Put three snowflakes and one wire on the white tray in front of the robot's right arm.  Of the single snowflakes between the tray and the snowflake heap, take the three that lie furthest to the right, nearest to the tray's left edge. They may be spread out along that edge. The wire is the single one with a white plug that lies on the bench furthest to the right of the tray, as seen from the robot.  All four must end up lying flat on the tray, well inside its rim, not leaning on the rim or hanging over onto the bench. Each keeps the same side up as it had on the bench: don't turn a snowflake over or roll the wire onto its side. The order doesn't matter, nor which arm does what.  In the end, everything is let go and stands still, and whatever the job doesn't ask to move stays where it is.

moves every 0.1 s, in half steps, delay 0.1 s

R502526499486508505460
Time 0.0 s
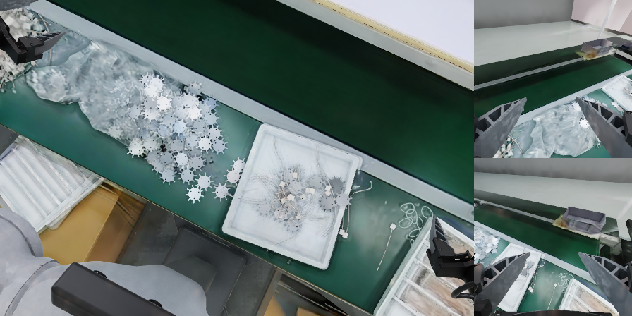C579 R591666262502558581600500498082e551630143 L417667350560559554566501425083e353641243

R502552499474516509460
R495566504474514509460
R494570505476512508475
R494564502479510508488
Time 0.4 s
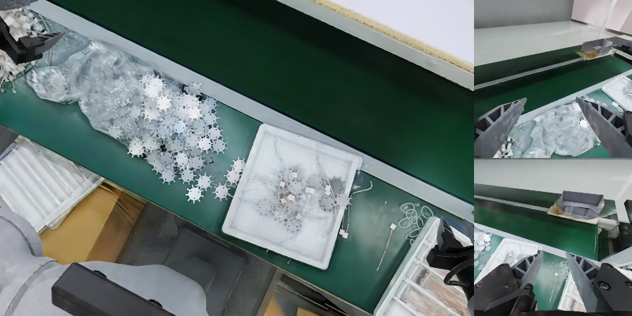C579 R593679261508572569599505484028e555629146 L417667350560559554566501425083e353641243

R492564503480508507500
R498572501478510507500
R498568501479510508500e536480535
R497566502479510508500e539478539
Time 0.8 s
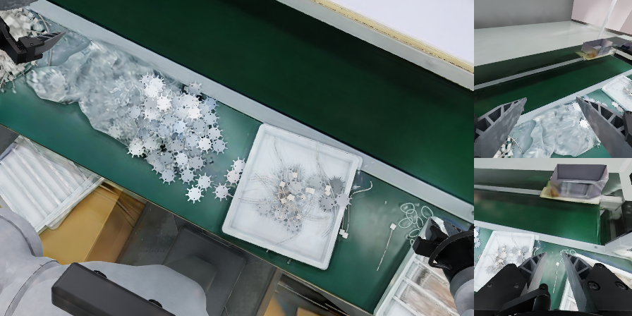C579 R592692261508581558597507476026e561627152 L417667350560559554566501425083e353641243

R499574498476512508500
R497570500478510507500
R497568500478510507500
R497572500478510507500
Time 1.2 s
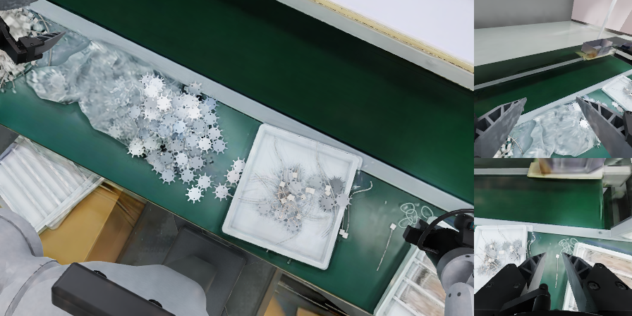C579 R593705261509590543593508465026e568625161 L417667350560559554566501425083e353641243

R497568502480510507500
R497568502479510508500
R500572500476512508500
R498566501479510506500
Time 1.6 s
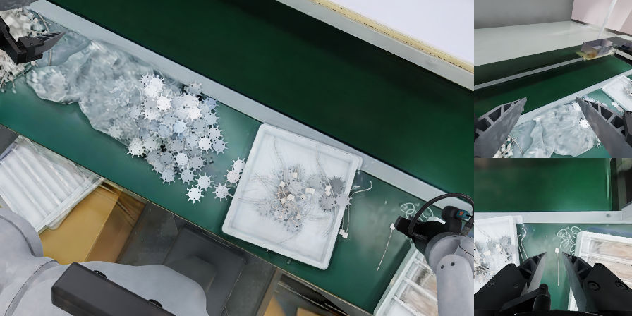C579 R593721261506596526589507454026e575625174 L417667350560559554566501425083e353641243

R498562501479508506500
R497560500482508506500
R498552501485506504500
R499542498485506504500
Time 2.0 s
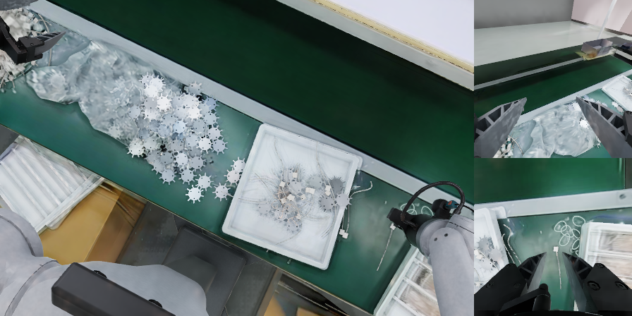C579 R592732260504599515585505448026e579625185 L417667350560559554566501425083e353641243

R500528500490504503500
R500524500490504503500
R498522497490506503500
R499520498490504503500
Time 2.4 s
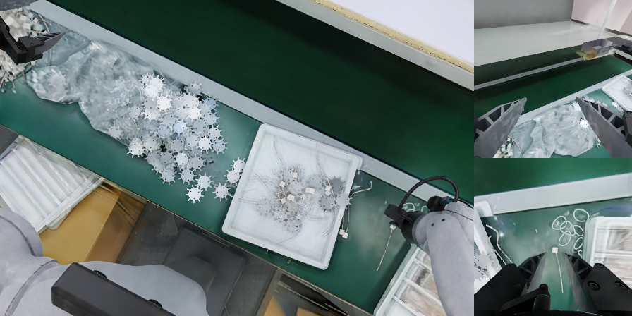C579 R592736260502600508583503445026e580626192 L417667350560559554566501425083e353641243

R499516498492504503500
R500514500494504502500
R499514498493504500500
R499512498493502500500
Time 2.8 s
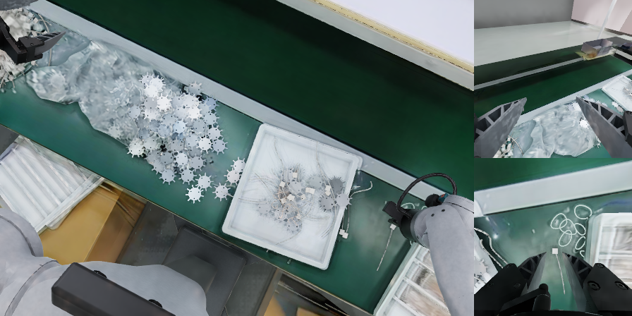C579 R592738260501600503581501442026e581627196 L417667350560559554566501425083e353641243

R499512498494502502500
R499510498494502502500
R499506498
R500504500
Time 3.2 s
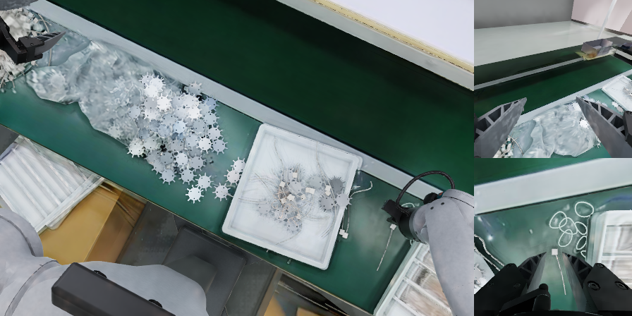C579 R592740260500600500581500441026e581628198 L417667350560559554566501425083e353641243

hold
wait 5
R498502497
R496506495
R495506494
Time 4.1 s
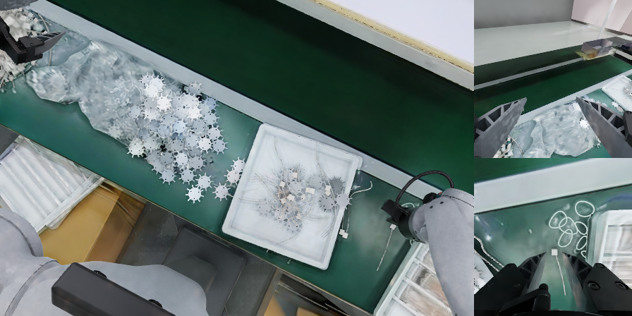C579 R592741260500600500581500441026e581628199 L417667350560559554566501425083e353641243

R495504494
R498506497
R499510498
R500508497
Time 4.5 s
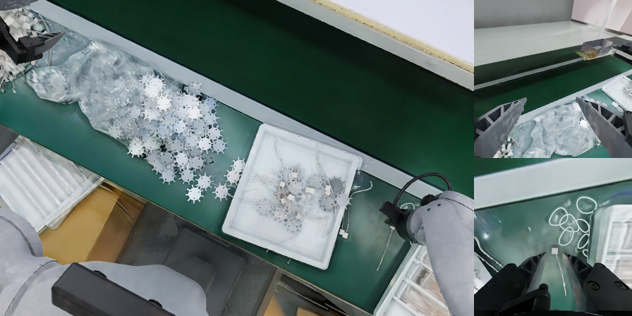C579 R591742259500600500581500441026e581628199 L417667350560559554566501425083e353641243

R500506497
R500506500
R500506500
R501504502
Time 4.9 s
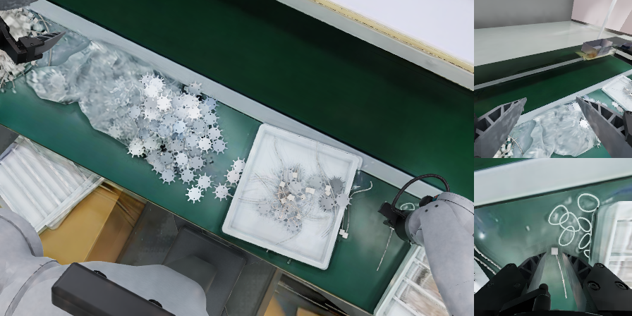C579 R591743259500600500581500441026e581629199 L417667350560559554566501425083e353641243

R503504500
R503504500
R500504500e500492510
R500504500e500490510
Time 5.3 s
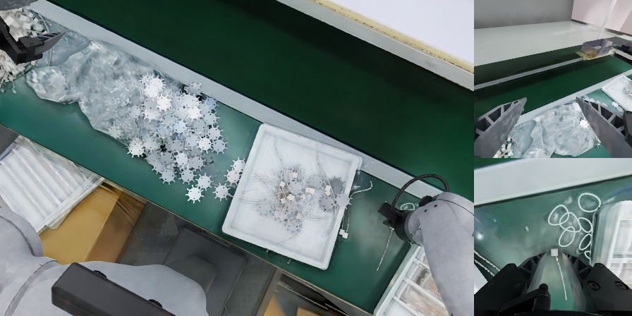C579 R591744259500600500581500441026e581629200 L417667350560559554566501425083e353641243

R500500500
hold
R500498500
hold
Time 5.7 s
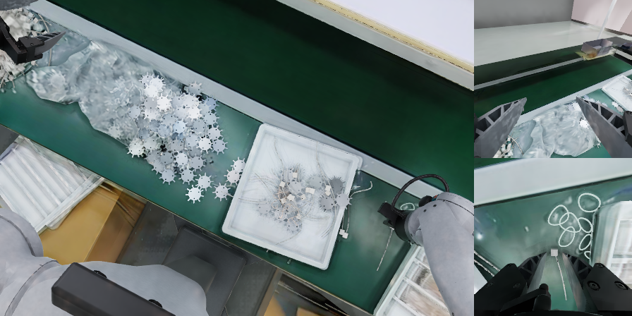C579 R592744259500600500581500441026e581628201 L417667350560559554566501425083e353641243

R500500500500500500475
R500500500500500500475
R498480501500500500488
R498460501500500500490
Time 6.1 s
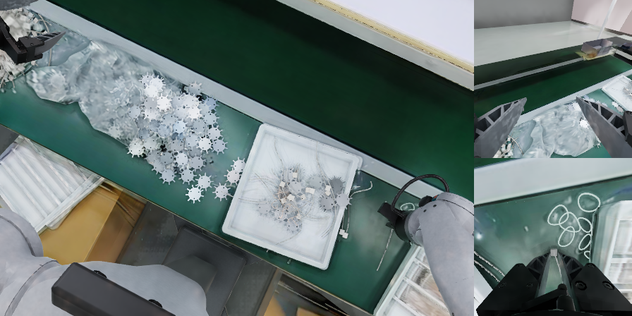C579 R591743258500600499581500442011e581627199 L417667350560559554566501425083e353641243

R501430504503500500490
R502408506503500500490
R506438508
R504476509
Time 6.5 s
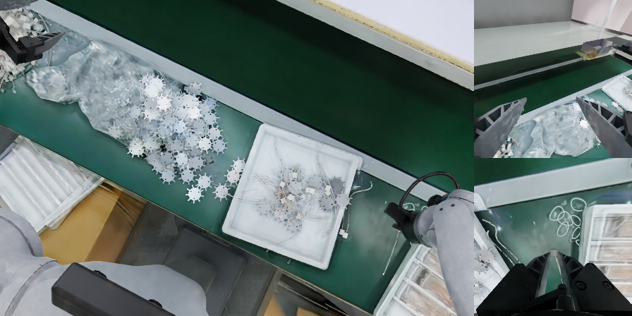C579 R591730258499600499581500442011e581624194 L417667350560559554566501425083e353641243

R501496502
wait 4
R482496503500484500490
R462494503500468500490
R440492507501464502490
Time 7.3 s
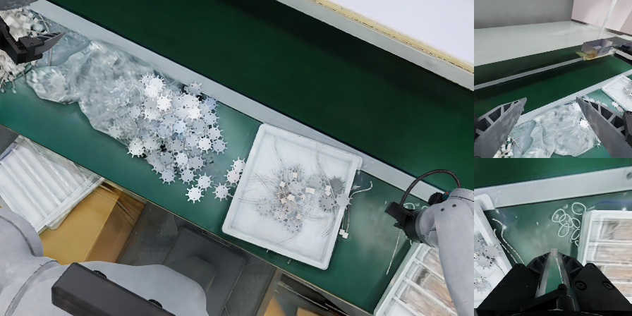C579 R587729259500600499589500454011e581623193 L417667350560559554566501425083e353641243

R430490507501466502490
R449492505501478502490
R449494505503480500490
R439492505502474499490
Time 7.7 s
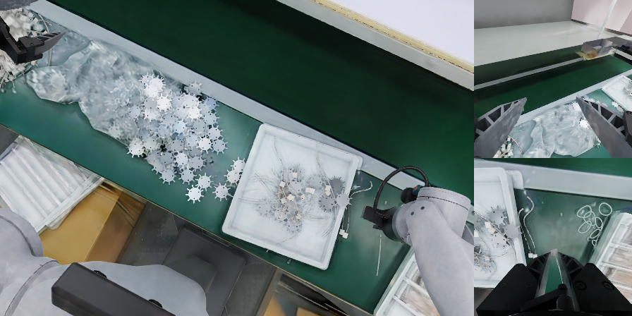C579 R575728259500600500596500471011e581622193 L417667350560559554566501425083e353641243

R439492505500476500490e502484516
R439494505500474500490e502482523
R434492509500470500490
R439494508501474502490
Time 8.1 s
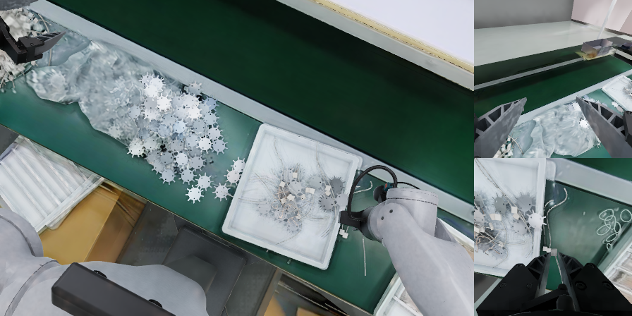C579 R564726260500600499599500487011e581621196 L417667350560559554566501425083e353641243

R439496505500474500490
R430496503500472500490
R437498502500474500490e500480540
R438500501498474501490e497476550
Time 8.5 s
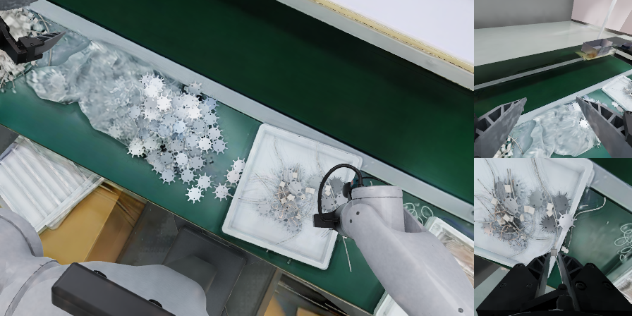C579 R552726261499600500600501505011e581620201 L417667350560559554566501425083e353641243

R435496506500470500490
R440496507500474500490
R438502504500474500490
R429504505500470500490e487482570
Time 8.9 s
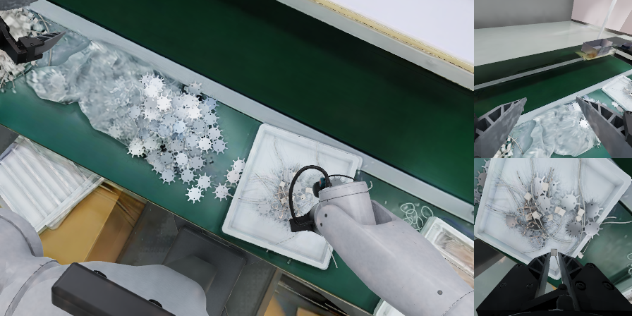C579 R541725262500600500597500523011e580617211 L417667350560559554566501425083e353641243

R437504502500474500490e484478569
R440504503500472500490
R432506503500470500490
R437506502498474501490
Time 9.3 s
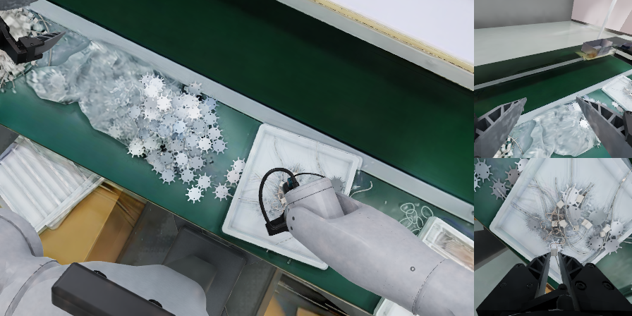C579 R526727263500600500590500543011e576614226 L417667350560559554566501425083e353641243

R437512499500474500490e469494573
R431518501500470500490e461498581
R442516499497472500490
R448524501498474501490
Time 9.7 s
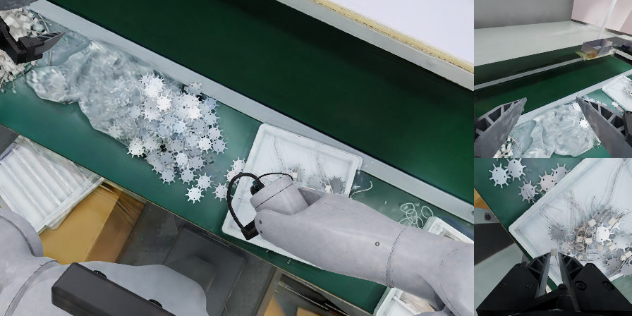C579 R515730264500600500581500559011e570616238 L417667350560559554566501425083e353641243

R452530503500476500490
R456530498500478500490e462514553
R468520501500484500490e467504542
R480520497499482498490
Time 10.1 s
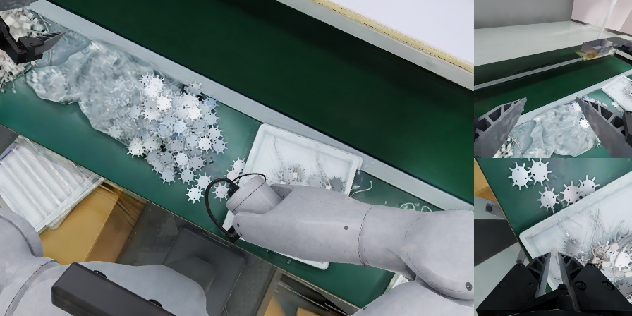C579 R508734264500600500571500570011e565618246 L417667350560559554566501425083e353641243

R486522501500478500490
R489522496498480501490
R493518498497486500490
R495516496499490498490e478496521
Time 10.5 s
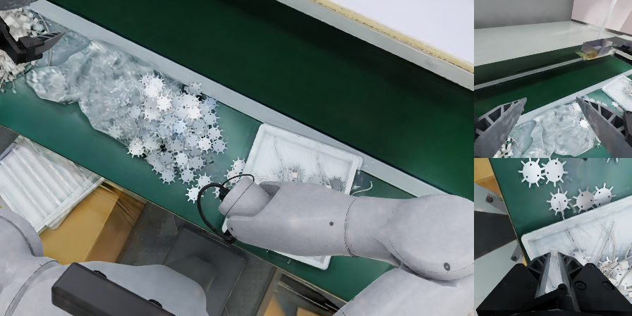C579 R506738264500600500563500578011e561619250 L417667350560559554566501425083e353641243

R496514498500494500490e482494519
R500510500
R500508503500496500490
R498510501500494500490
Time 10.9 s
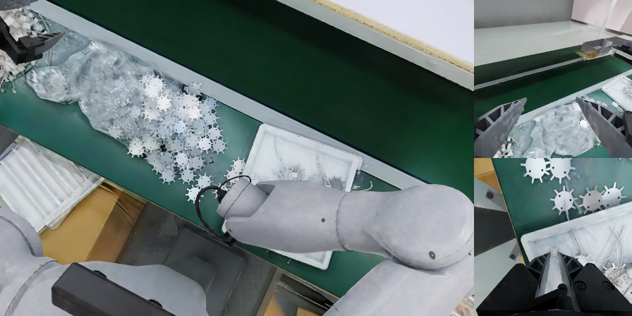C579 R505740264500600500560500580011e559619253 L417667350560559554566501425083e353641243

R499512498500494500490
R498508497500496500514
R498504497500500500511
R499502498500500500508
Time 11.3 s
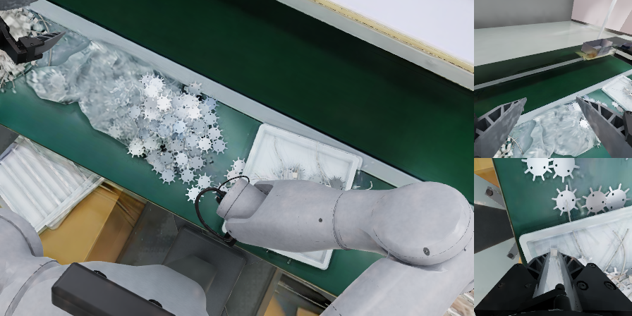C579 R505741264500600500558500582021e558619253 L417667350560559554566501425083e353641243

Re494494505
hold
hold
hold
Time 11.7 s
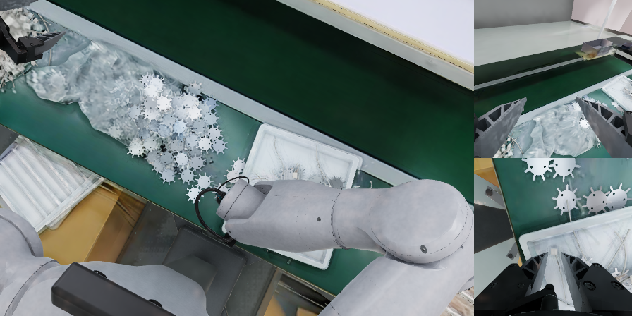C579 R505741264500600500558500582021e558619254 L417667350560559554566501425083e353641243

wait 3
R497482502
R495466506
R478454527500500500519
R465452543500502500519
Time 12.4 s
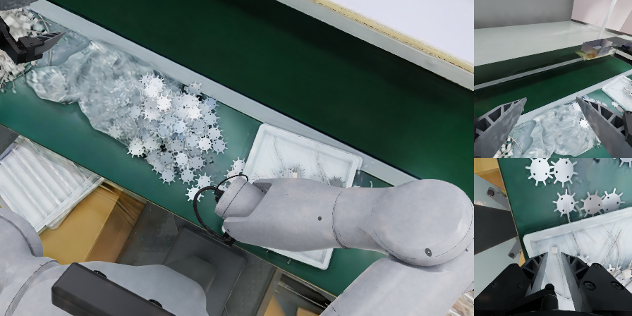C579 R503734266500600498559501581034e555616255 L417667350560559554566501425083e353641243

R455476556503500500511
R458502551e452498536
R463514537e452502536
R471512532
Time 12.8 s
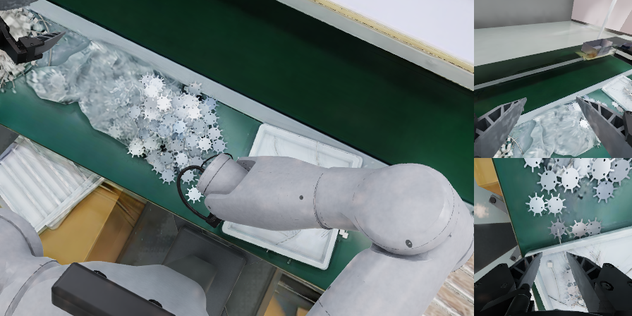C579 R495734276500600500559500581040e550614260 L417667350560559554566501425083e353641243

R481508522
R486514511
R490518507
R492518506500502500500e480502513
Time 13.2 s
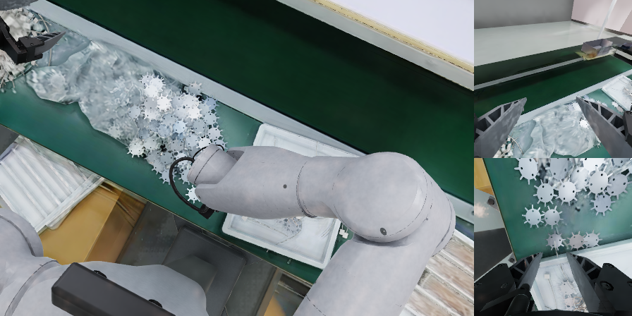C579 R493736278500600500559500581040e545616262 L417667350560559554566501425083e353641243

R495516504e480498510
R498512504
R498510504
R497512502
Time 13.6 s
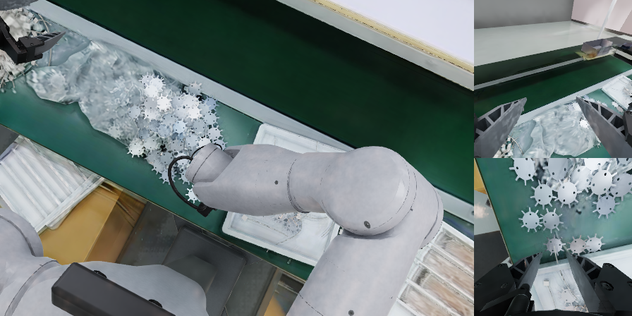C579 R492739279501600500560500580040e543617264 L417667350560559554566501425083e353641243

R497512502
R497512502
R497508500
hold
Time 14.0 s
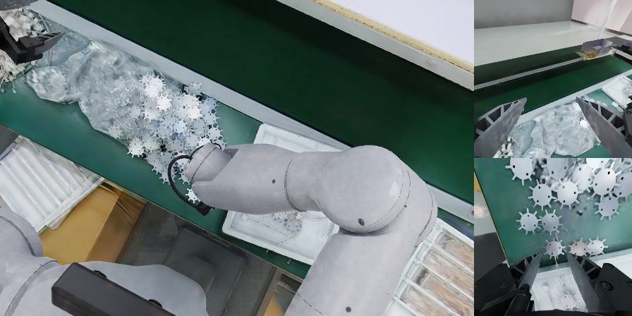C579 R492740280500600500560500580040e542618265 L417667350560559554566501425083e353641243

hold
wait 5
R501504502
R501508502
R502510499
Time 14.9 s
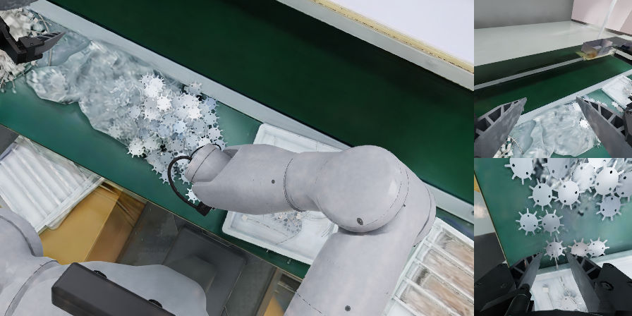C579 R492741280501600500559500580040e542619265 L417667350560559554566501425083e353641243

R500508497
R499508498
R499508498
R499506498
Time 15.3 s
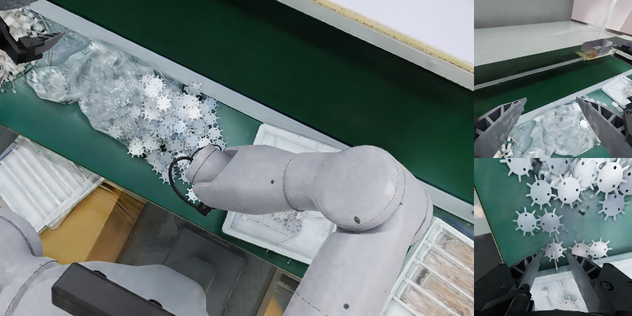C579 R492743280501600500559500580040e542620265 L417667350560559554566501425083e353641243

R499504498
R500504500
R500504500
R499504498
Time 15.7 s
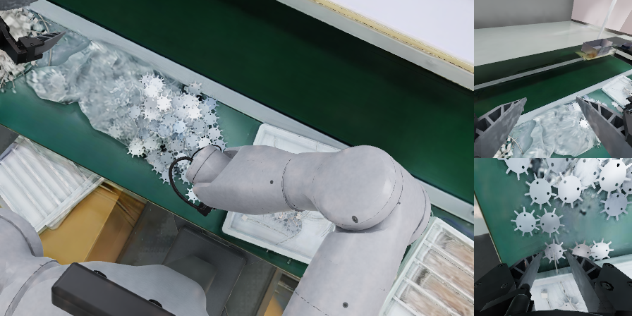C579 R492744280501600500559500580040e541621265 L417667350560559554566501425083e353641243

R500500500
hold
R500498500
R500496500
hold
R502498499500500500476
R500500497500500500476
R499486498500500500487
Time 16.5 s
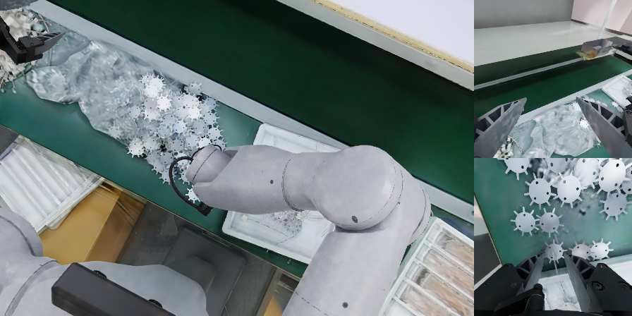C579 R492743280501600500559500581026e542619265 L417667350560559554566501425083e353641243

R500472500500500500491
R501450502500500500491
R501436502500500500491
R501456504
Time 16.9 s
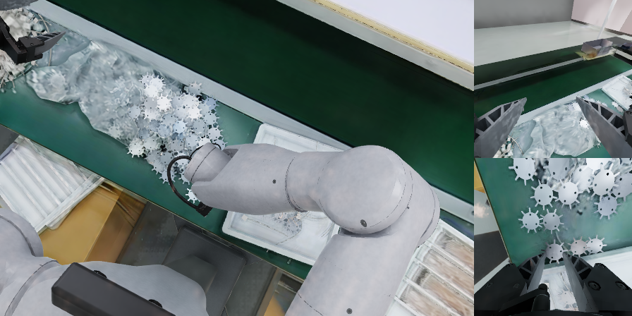C579 R492735280501600500559500581026e543615264 L417667350560559554566501425083e353641243

R501484504
hold
hold
hold
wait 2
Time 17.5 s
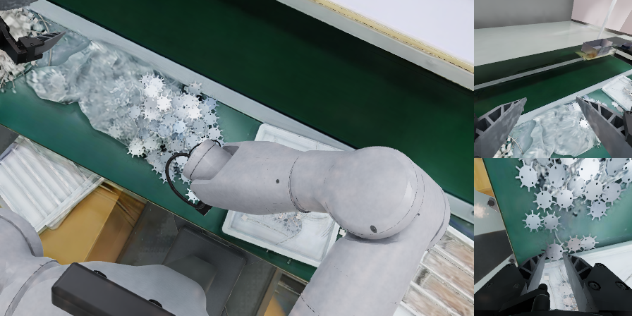C579 R492734280501600500559500581026e544612263 L417667350560559554566501425083e353641243

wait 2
R517496500500492500490
R534494499500484500490
R559494499500482500490
R572492496500482500490
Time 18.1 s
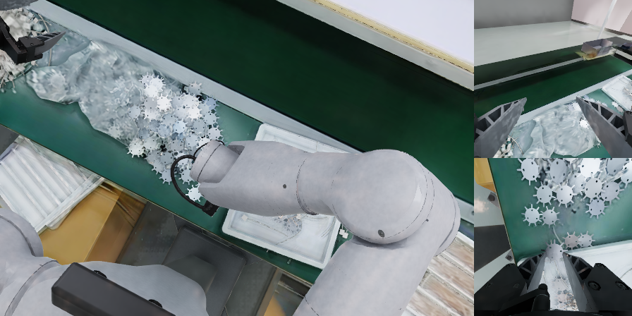C579 R498733280500600500550500587026e546610261 L417667350560559554566501425083e353641243

R550494497500490500490e512470486
R542504499499492498490e504480492
R544510499499488498490
R547512500500490500490
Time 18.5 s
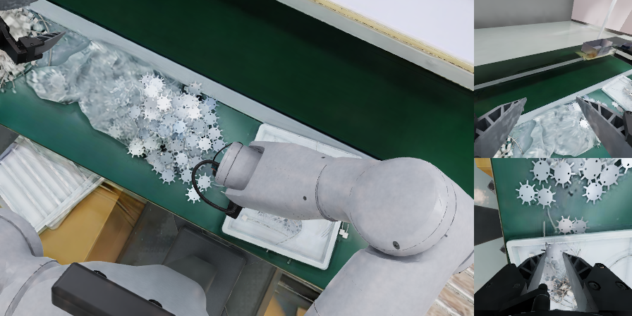C579 R508733279500600500541500591026e549606258 L417667350560559554566501425083e353641243

R536508501
R524512502500492500490
R517518502500488500490
R514518499499490498490
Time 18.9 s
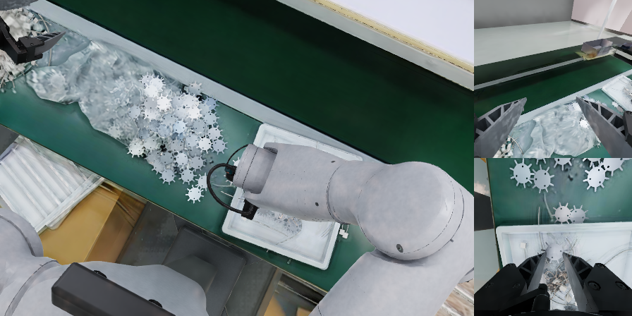C579 R513735280500600500536500593026e550606257 L417667350560559554566501425083e353641243

R509516496499492498490
R504514499
R502514499
R502514499500496500490
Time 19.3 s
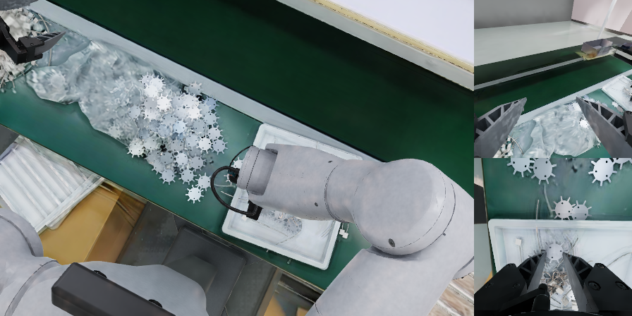C579 R514738279500600500533500594026e549607258 L417667350560559554566501425083e353641243

R503512498
R502510499
R501510502500496500490
R500508500500496500514
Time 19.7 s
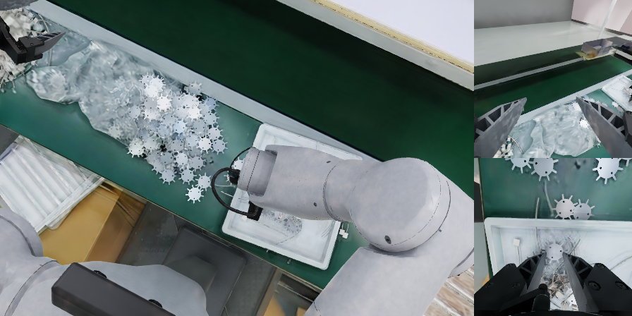C579 R514739280500600501531499595026e549608259 L417667350560559554566501425083e353641243

R500506497498500501510
R502504499498500501506
hold
hold
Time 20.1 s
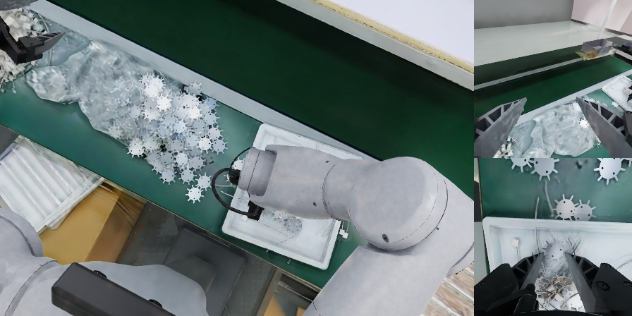C579 R514740279500600500530500595036e549607259 L417667350560559554566501425083e353641243

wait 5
R497484500500498500500
R494468502500494500500
R473454518502482499500
R455450531502472499500
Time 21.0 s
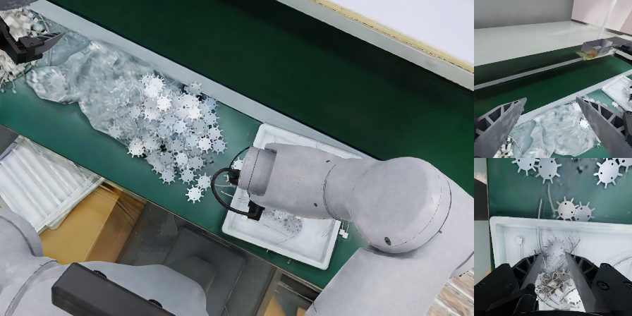C579 R512735280500600499525501597036e547605260 L417667350560559554566501425083e353641243

R443474535502470499500
R448500534502478499500
R453510527500484500500
R460510520500486500500
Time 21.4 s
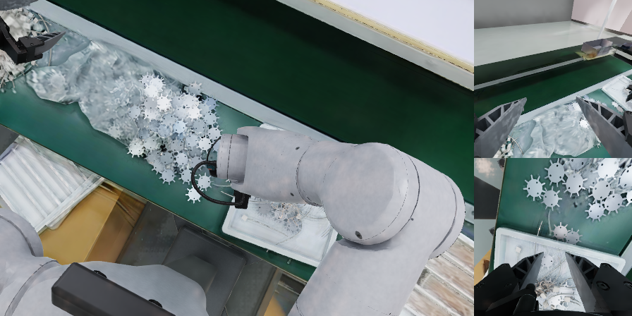C579 R502733287501600500508500600036e539603263 L417667350560559554566501425083e353641243

R472506513500490500500
R483512508500490500500e492516509
R489516506501488502500e495518506
R490518503500490500500
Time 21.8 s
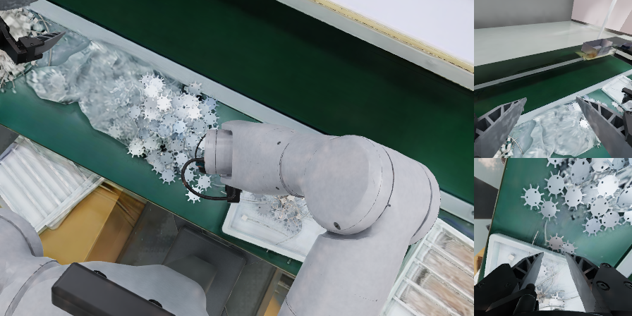C579 R499735289500600500501500600036e535606266 L417667350560559554566501425083e353641243

R494514502500492500500
R494512502500494500500
R496510501500494500500
R496510501500494500500
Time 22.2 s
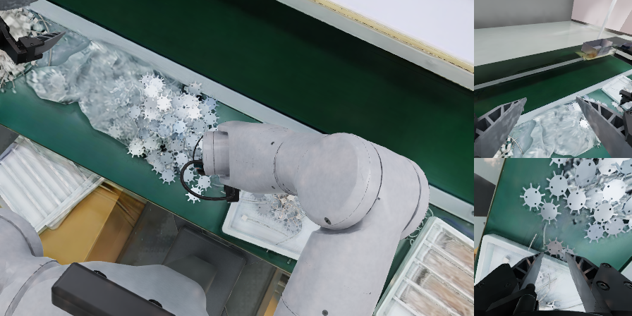C579 R498738289500600500496500600036e534608267 L417667350560559554566501425083e353641243

R496510501499494498500
R496510501
R496506501
hold
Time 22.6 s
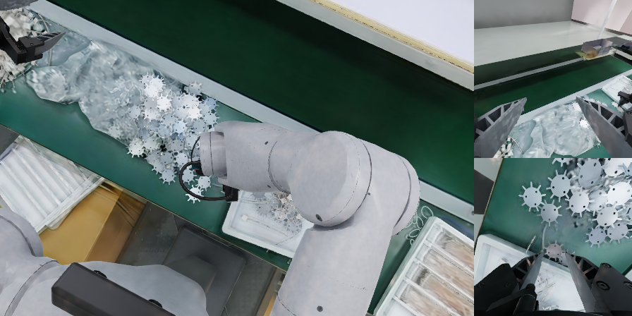C579 R497739289501600500493500600036e532609267 L417667350560559554566501425083e353641243

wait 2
R500504500
R502508499
R502510499
R500508500
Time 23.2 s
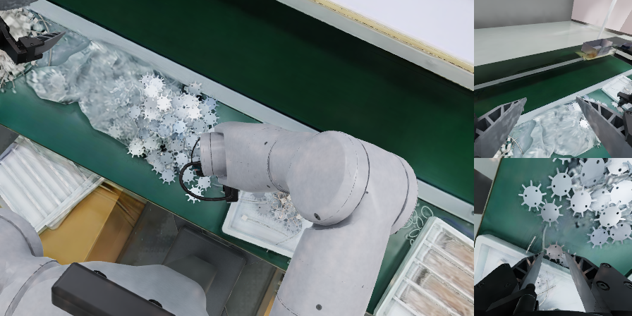C579 R497741289501600500493501600036e532610268 L417667350560559554566501425083e353641243

R498508501
R500510503
R501510502501498502500
R500508500
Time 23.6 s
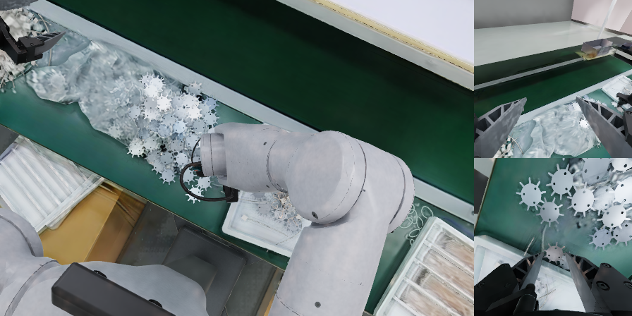C579 R497742289500600500492500600036e532611268 L417667350560559554566501425083e353641243

R500506500
R501504502
R501504502
R501504502
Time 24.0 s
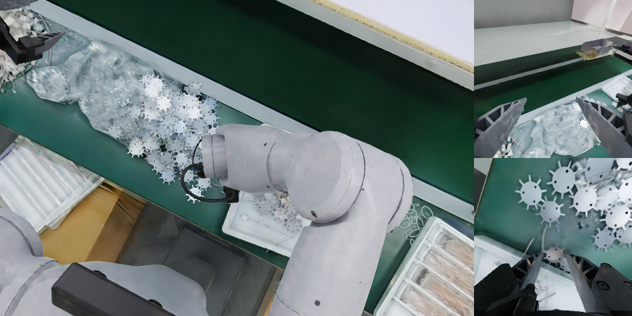C579 R497743289500600500492500600036e532612268 L417667350560559554566501425083e353641243

R500504503
R500504503
R498504501
R500500500
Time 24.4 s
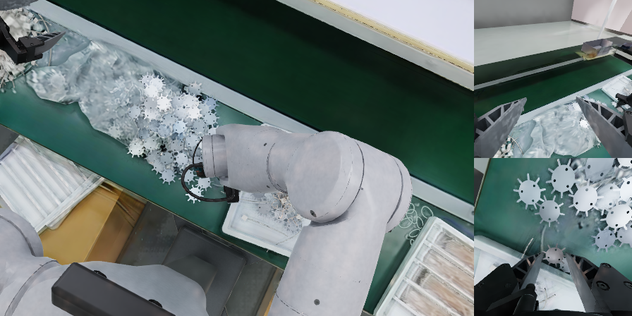C579 R497744289500600500492500600035e532613268 L417667350560559554566501425083e353641243

hold
R500498500
R500496500
hold
R500498500500500500481
R500500500500500500481
R497490502500500500489
R491482504500500500490
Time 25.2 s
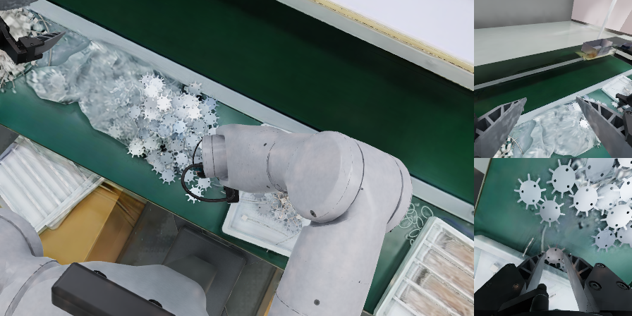C579 R497743289500600500492500600027e532611268 L417667350560559554566501425083e353641243

R488470504500500500490
R490466503
R494458502
R498454501
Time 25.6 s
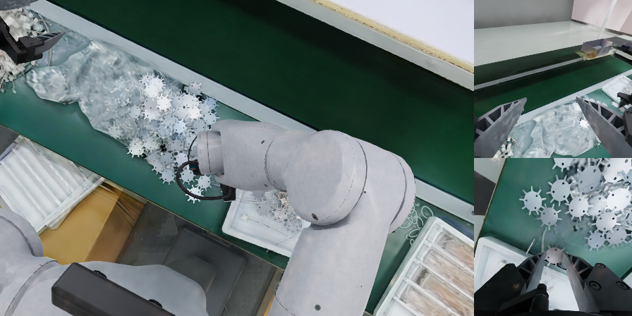C579 R495737290500600499492501600027e532608268 L417667350560559554566501425083e353641243

R501470502
R501488502
hold
hold
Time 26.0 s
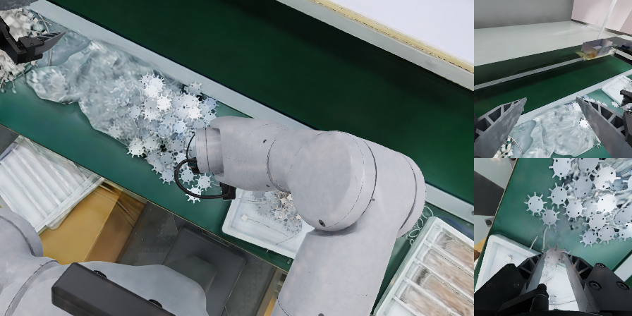C579 R495733290500600500492500600027e532605266 L417667350560559554566501425083e353641243

hold
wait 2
R518496507500506500490
R536492511500512500490
R558490517500514500490
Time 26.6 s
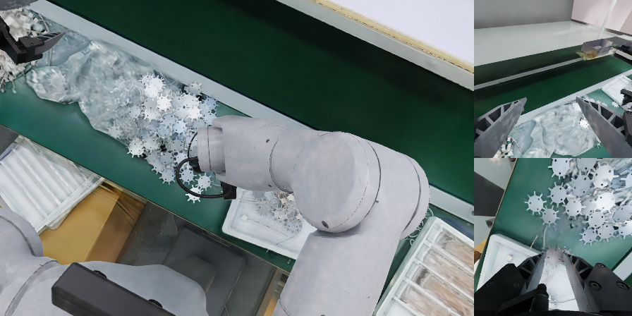C579 R499732291500600499497501600027e535603265 L417667350560559554566501425083e353641243

R568490521502514499490
R552494519502510499490
R546502515500508500490
R549508516501508502490
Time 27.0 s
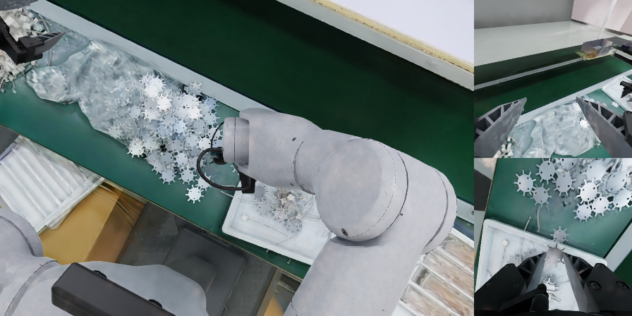C579 R508731293500600499503501600027e539602263 L417667350560559554566501425083e353641243

R551510515502510499490
R534508509500506500490
R522514506500506500490
R518520504500508500490
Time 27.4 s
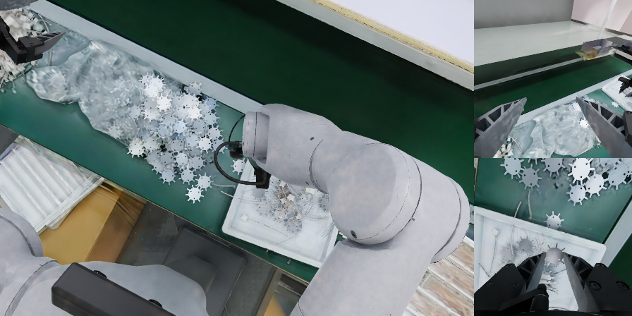C579 R516733296500600500508500600027e542604262 L417667350560559554566501425083e353641243

R514522502500508500490
R512518503500506500490
R508514501
R506512501
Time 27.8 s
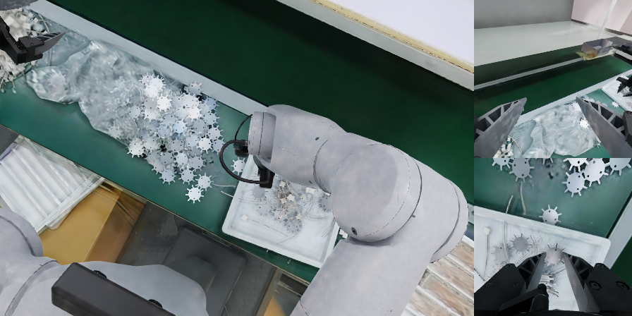C579 R518736296500600500512500599027e543606262 L417667350560559554566501425083e353641243

R503514500500502500490
R504512502
R503512500502502499490
R503512500502502499490
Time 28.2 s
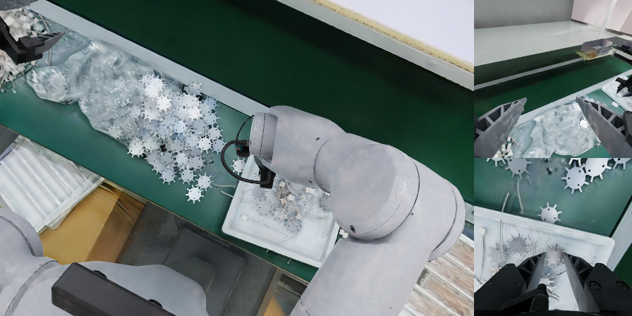C579 R518738296500600500513500599027e543608262 L417667350560559554566501425083e353641243

R502508499499502498514
R503504500499502498509
R500502500500500500505e508508497
Re508508497
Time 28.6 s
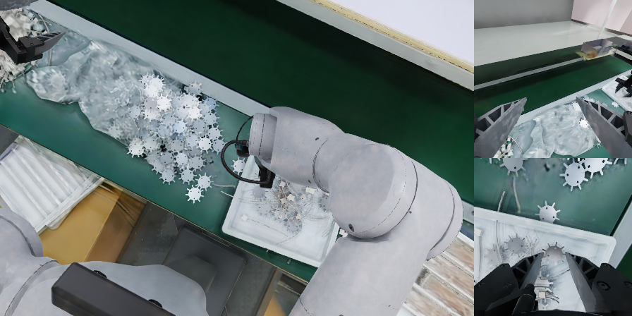C579 R518739296501600500514500599036e543609263 L417667350560559554566501425083e353641243

hold
hold
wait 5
R497486500
R496472501500502500500
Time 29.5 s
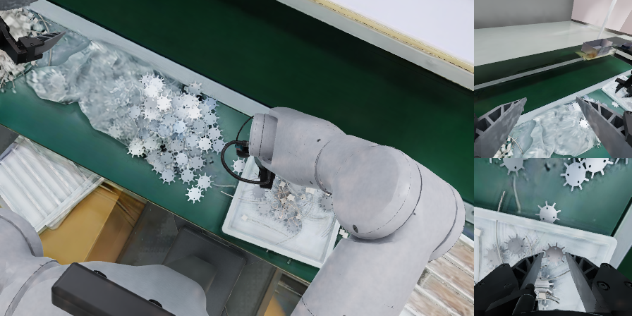C579 R518738296500600500514500599036e544608262 L417667350560559554566501425083e353641243

R475458504500510500504
R455454503500514500500
R444478505503512500500
R448504504503508500500
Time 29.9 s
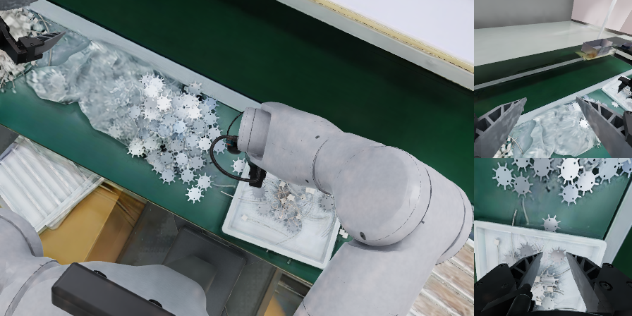C579 R511731296500600500523500597039e543606262 L417667350560559554566501425083e353641243

R453516497498506501500
R463514500
R475508504502504499500
R486512501
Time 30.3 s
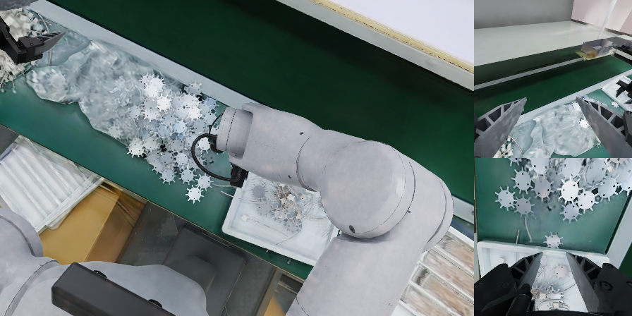C579 R503734296500600500527500596039e541609264 L417667350560559554566501425083e353641243

R490516500500504500500
R494518502500506500500e504524502
R495514504e506520501
R497512502500504500500
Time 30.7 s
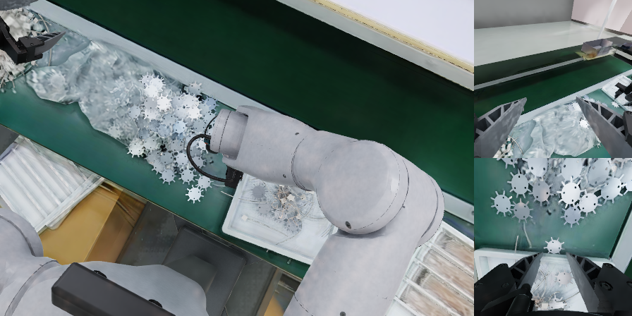C579 R502737296500600500529500596039e541612265 L417667350560559554566501425083e353641243

R500510503
R497510502500504500500
R497510502
R497508502
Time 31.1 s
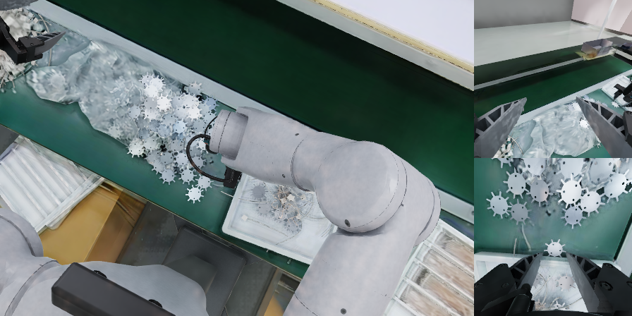C579 R501739296500600499531501595039e541614265 L417667350560559554566501425083e353641243

R498504504
hold
hold
hold
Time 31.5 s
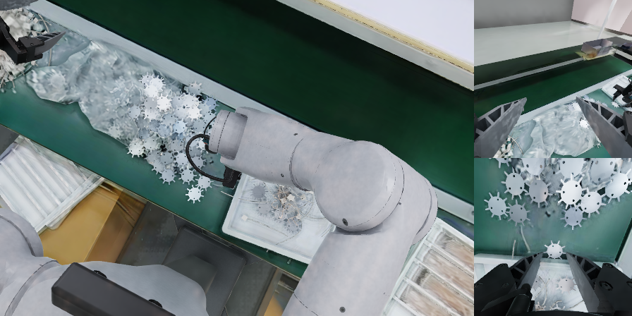C579 R501739296500600499531500595039e540615265 L417667350560559554566501425083e353641243

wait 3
R502504499500502500500
R502510499
R503512500
R503508500
R500508500
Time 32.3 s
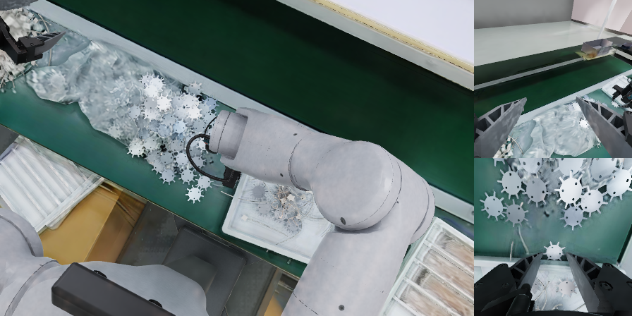C579 R501741296500600499532501595039e540617265 L417667350560559554566501425083e353641243

R501510502
R503508500
R502506499
R500506500
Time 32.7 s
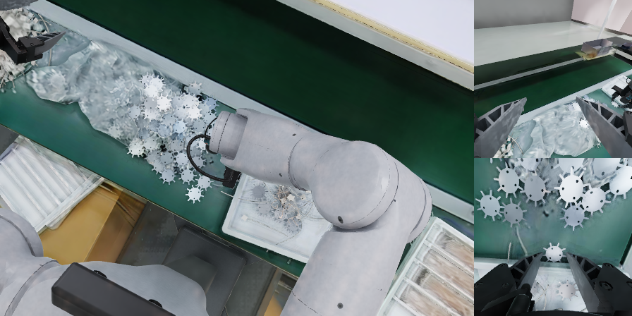C579 R501743296500600499532501595039e540618266 L417667350560559554566501425083e353641243

R501506502
R503504500
R503504500
R502504499
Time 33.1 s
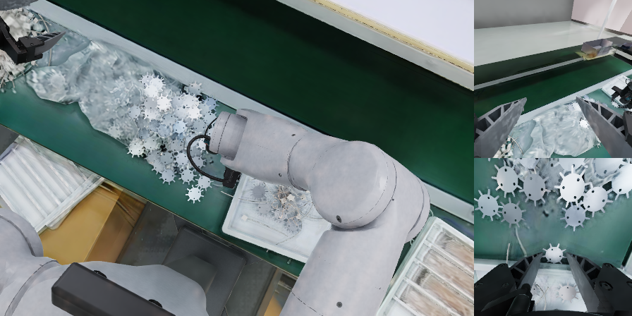C579 R501743296500600499532501595039e540618266 L417667350560559554566501425083e353641243

R500506500
R500506500
R503504500
R500500500
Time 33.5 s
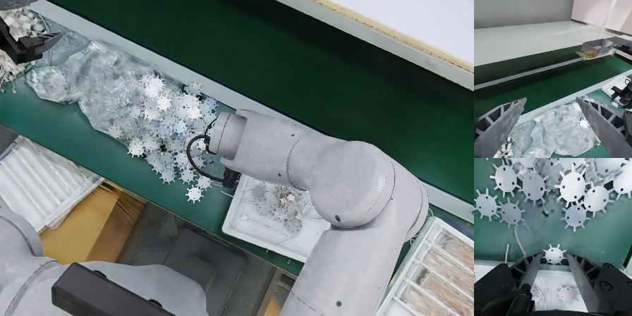C579 R501744296500600499532501595039e540619266 L417667350560559554566501425083e353641243

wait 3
R500502500500500500477
R500502500500500500477
R493498500500500500487
R487492502500500500492
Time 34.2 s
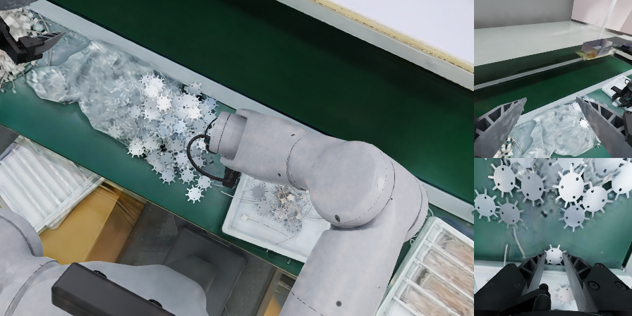C579 R501744296500600499533500595026e539619266 L417667350560559554566501425083e353641243

R481488504500500500492
R483486508500500500492
R491476504
R498464504
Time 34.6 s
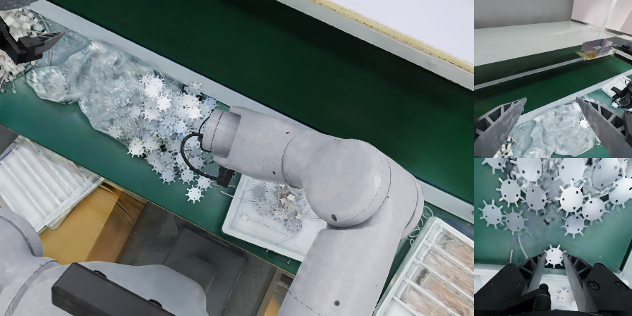C579 R498741297500600499533501595026e538617266 L417667350560559554566501425083e353641243

R500458500
R501458502
R501474502
R501490502
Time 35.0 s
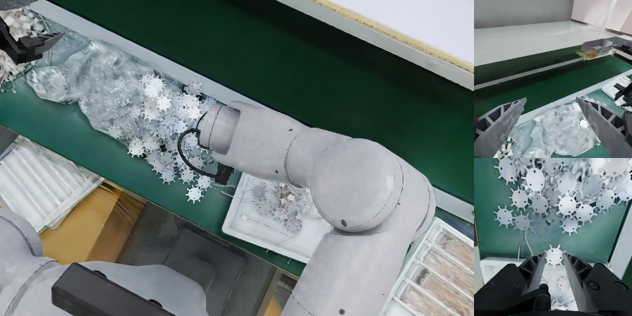C579 R498734298500600500533500595026e539612265 L417667350560559554566501425083e353641243

R500498497
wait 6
R521494502
R540492503
R563490508
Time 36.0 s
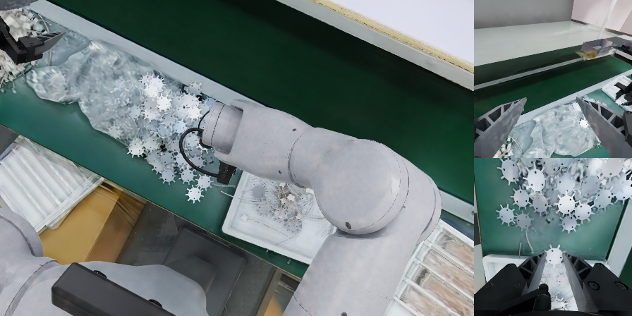C579 R501733298500600499532501595026e541611264 L417667350560559554566501425083e353641243

R570490507
R555492507
R556494505
R568494507
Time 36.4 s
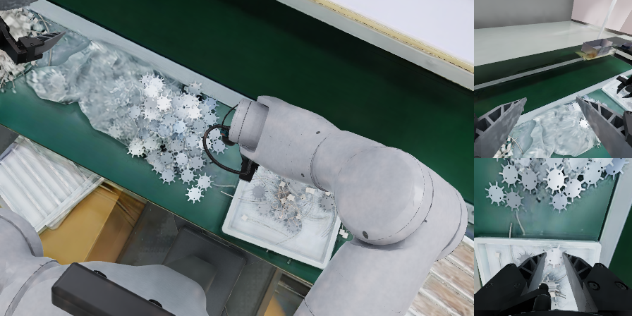C579 R512731298499600499532501595026e546607261 L417667350560559554566501425083e353641243

R570496507
R566502511
R560508507
R555510507
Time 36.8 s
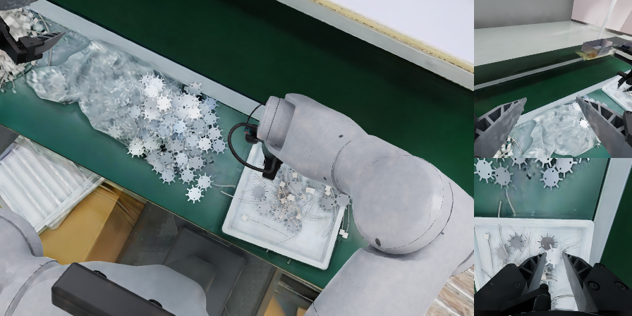C579 R525732300500600499532501595026e549606258 L417667350560559554566501425083e353641243

R540508503
R530514503
R524518502
R520518500
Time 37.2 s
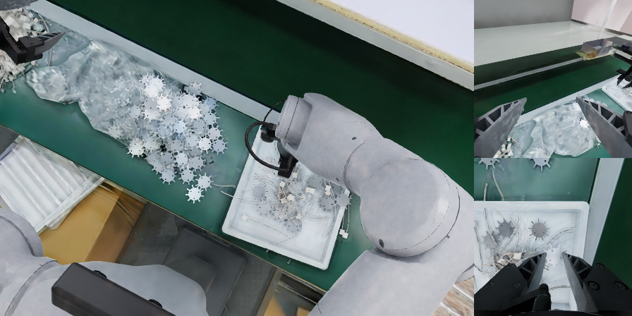C579 R531734300500600500533500595026e551608258 L417667350560559554566501425083e353641243

R514516499
R510514500
R507514500
R506514498e508514497
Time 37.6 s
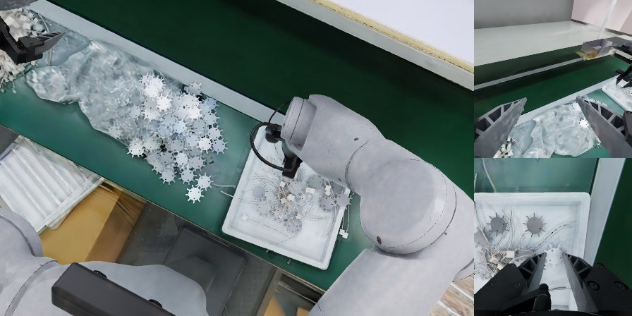C579 R533736301500600500533501594026e551610258 L417667350560559554566501425083e353641243

R506512498e508514497
R502512499
R503512500
R501508502500498500514
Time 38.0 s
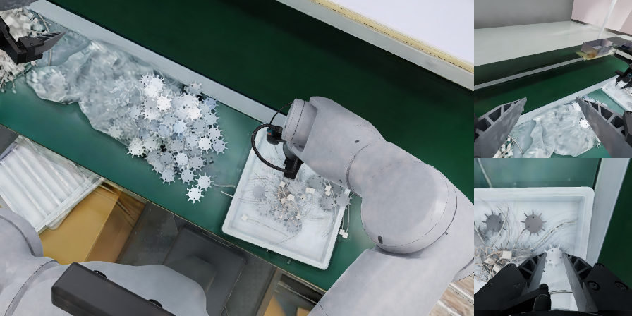C579 R533738300500600499533501594026e552611257 L417667350560559554566501425083e353641243

R501504502500498500511
R501502502500498500506
hold
hold
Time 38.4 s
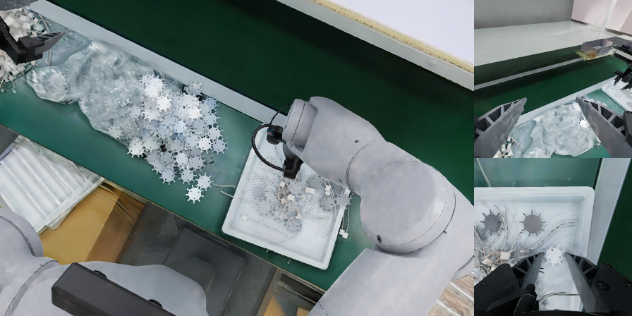C579 R533738301499600499532501595036e552611257 L417667350560559554566501425083e353641243

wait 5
R500482500
R500464500
R501436502
R500418503
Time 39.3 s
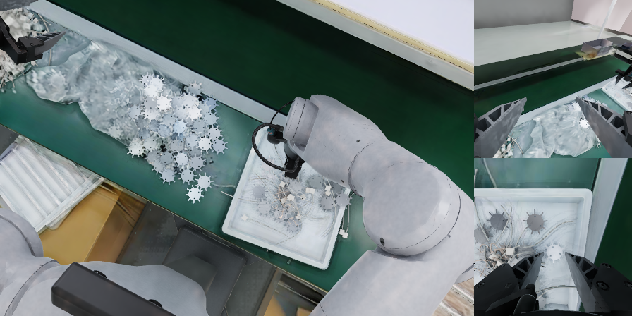C579 R534733300500600498531502595036e552607256 L417667350560559554566501425083e353641243

R499406506
R501404504
R502442506
R502478506
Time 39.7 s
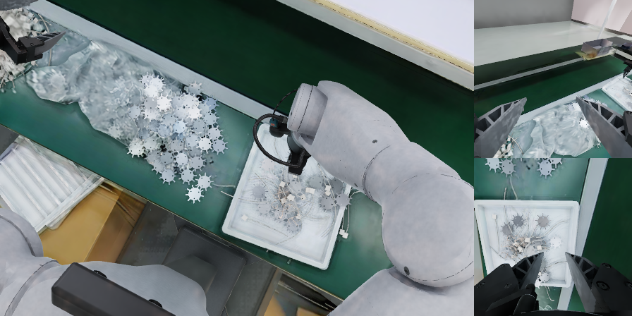C579 R534717301500600499531501595036e553597252 L417667350560559554566501425083e353641243

hold
hold
hold
hold
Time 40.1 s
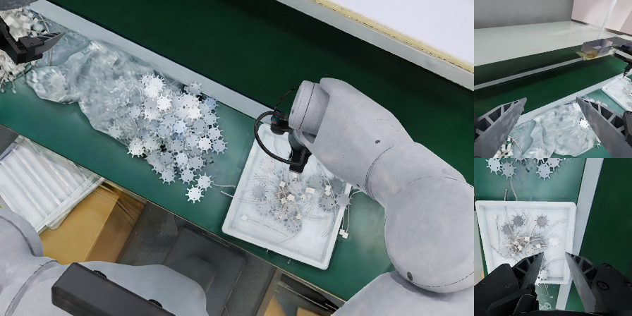C579 R534716300500600499532501595036e553596251 L417667350560559554566501425083e353641243

hold
hold
hold
hold
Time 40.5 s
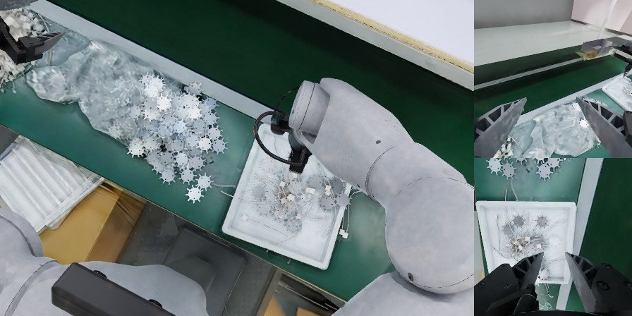C579 R534716300500600499532501595036e553595251 L417667350560559554566501425083e353641243

hold
hold
hold
hold
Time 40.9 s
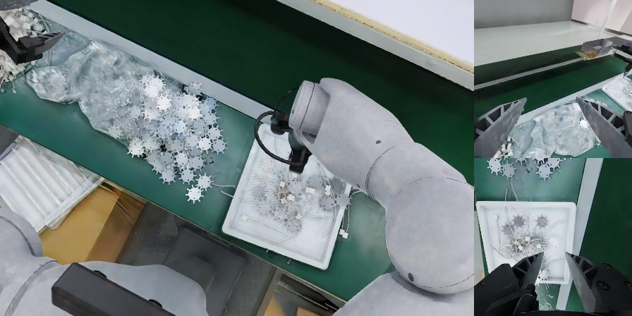C579 R534716300500600499532501595036e553595251 L417667350560559554566501425083e353641243

done
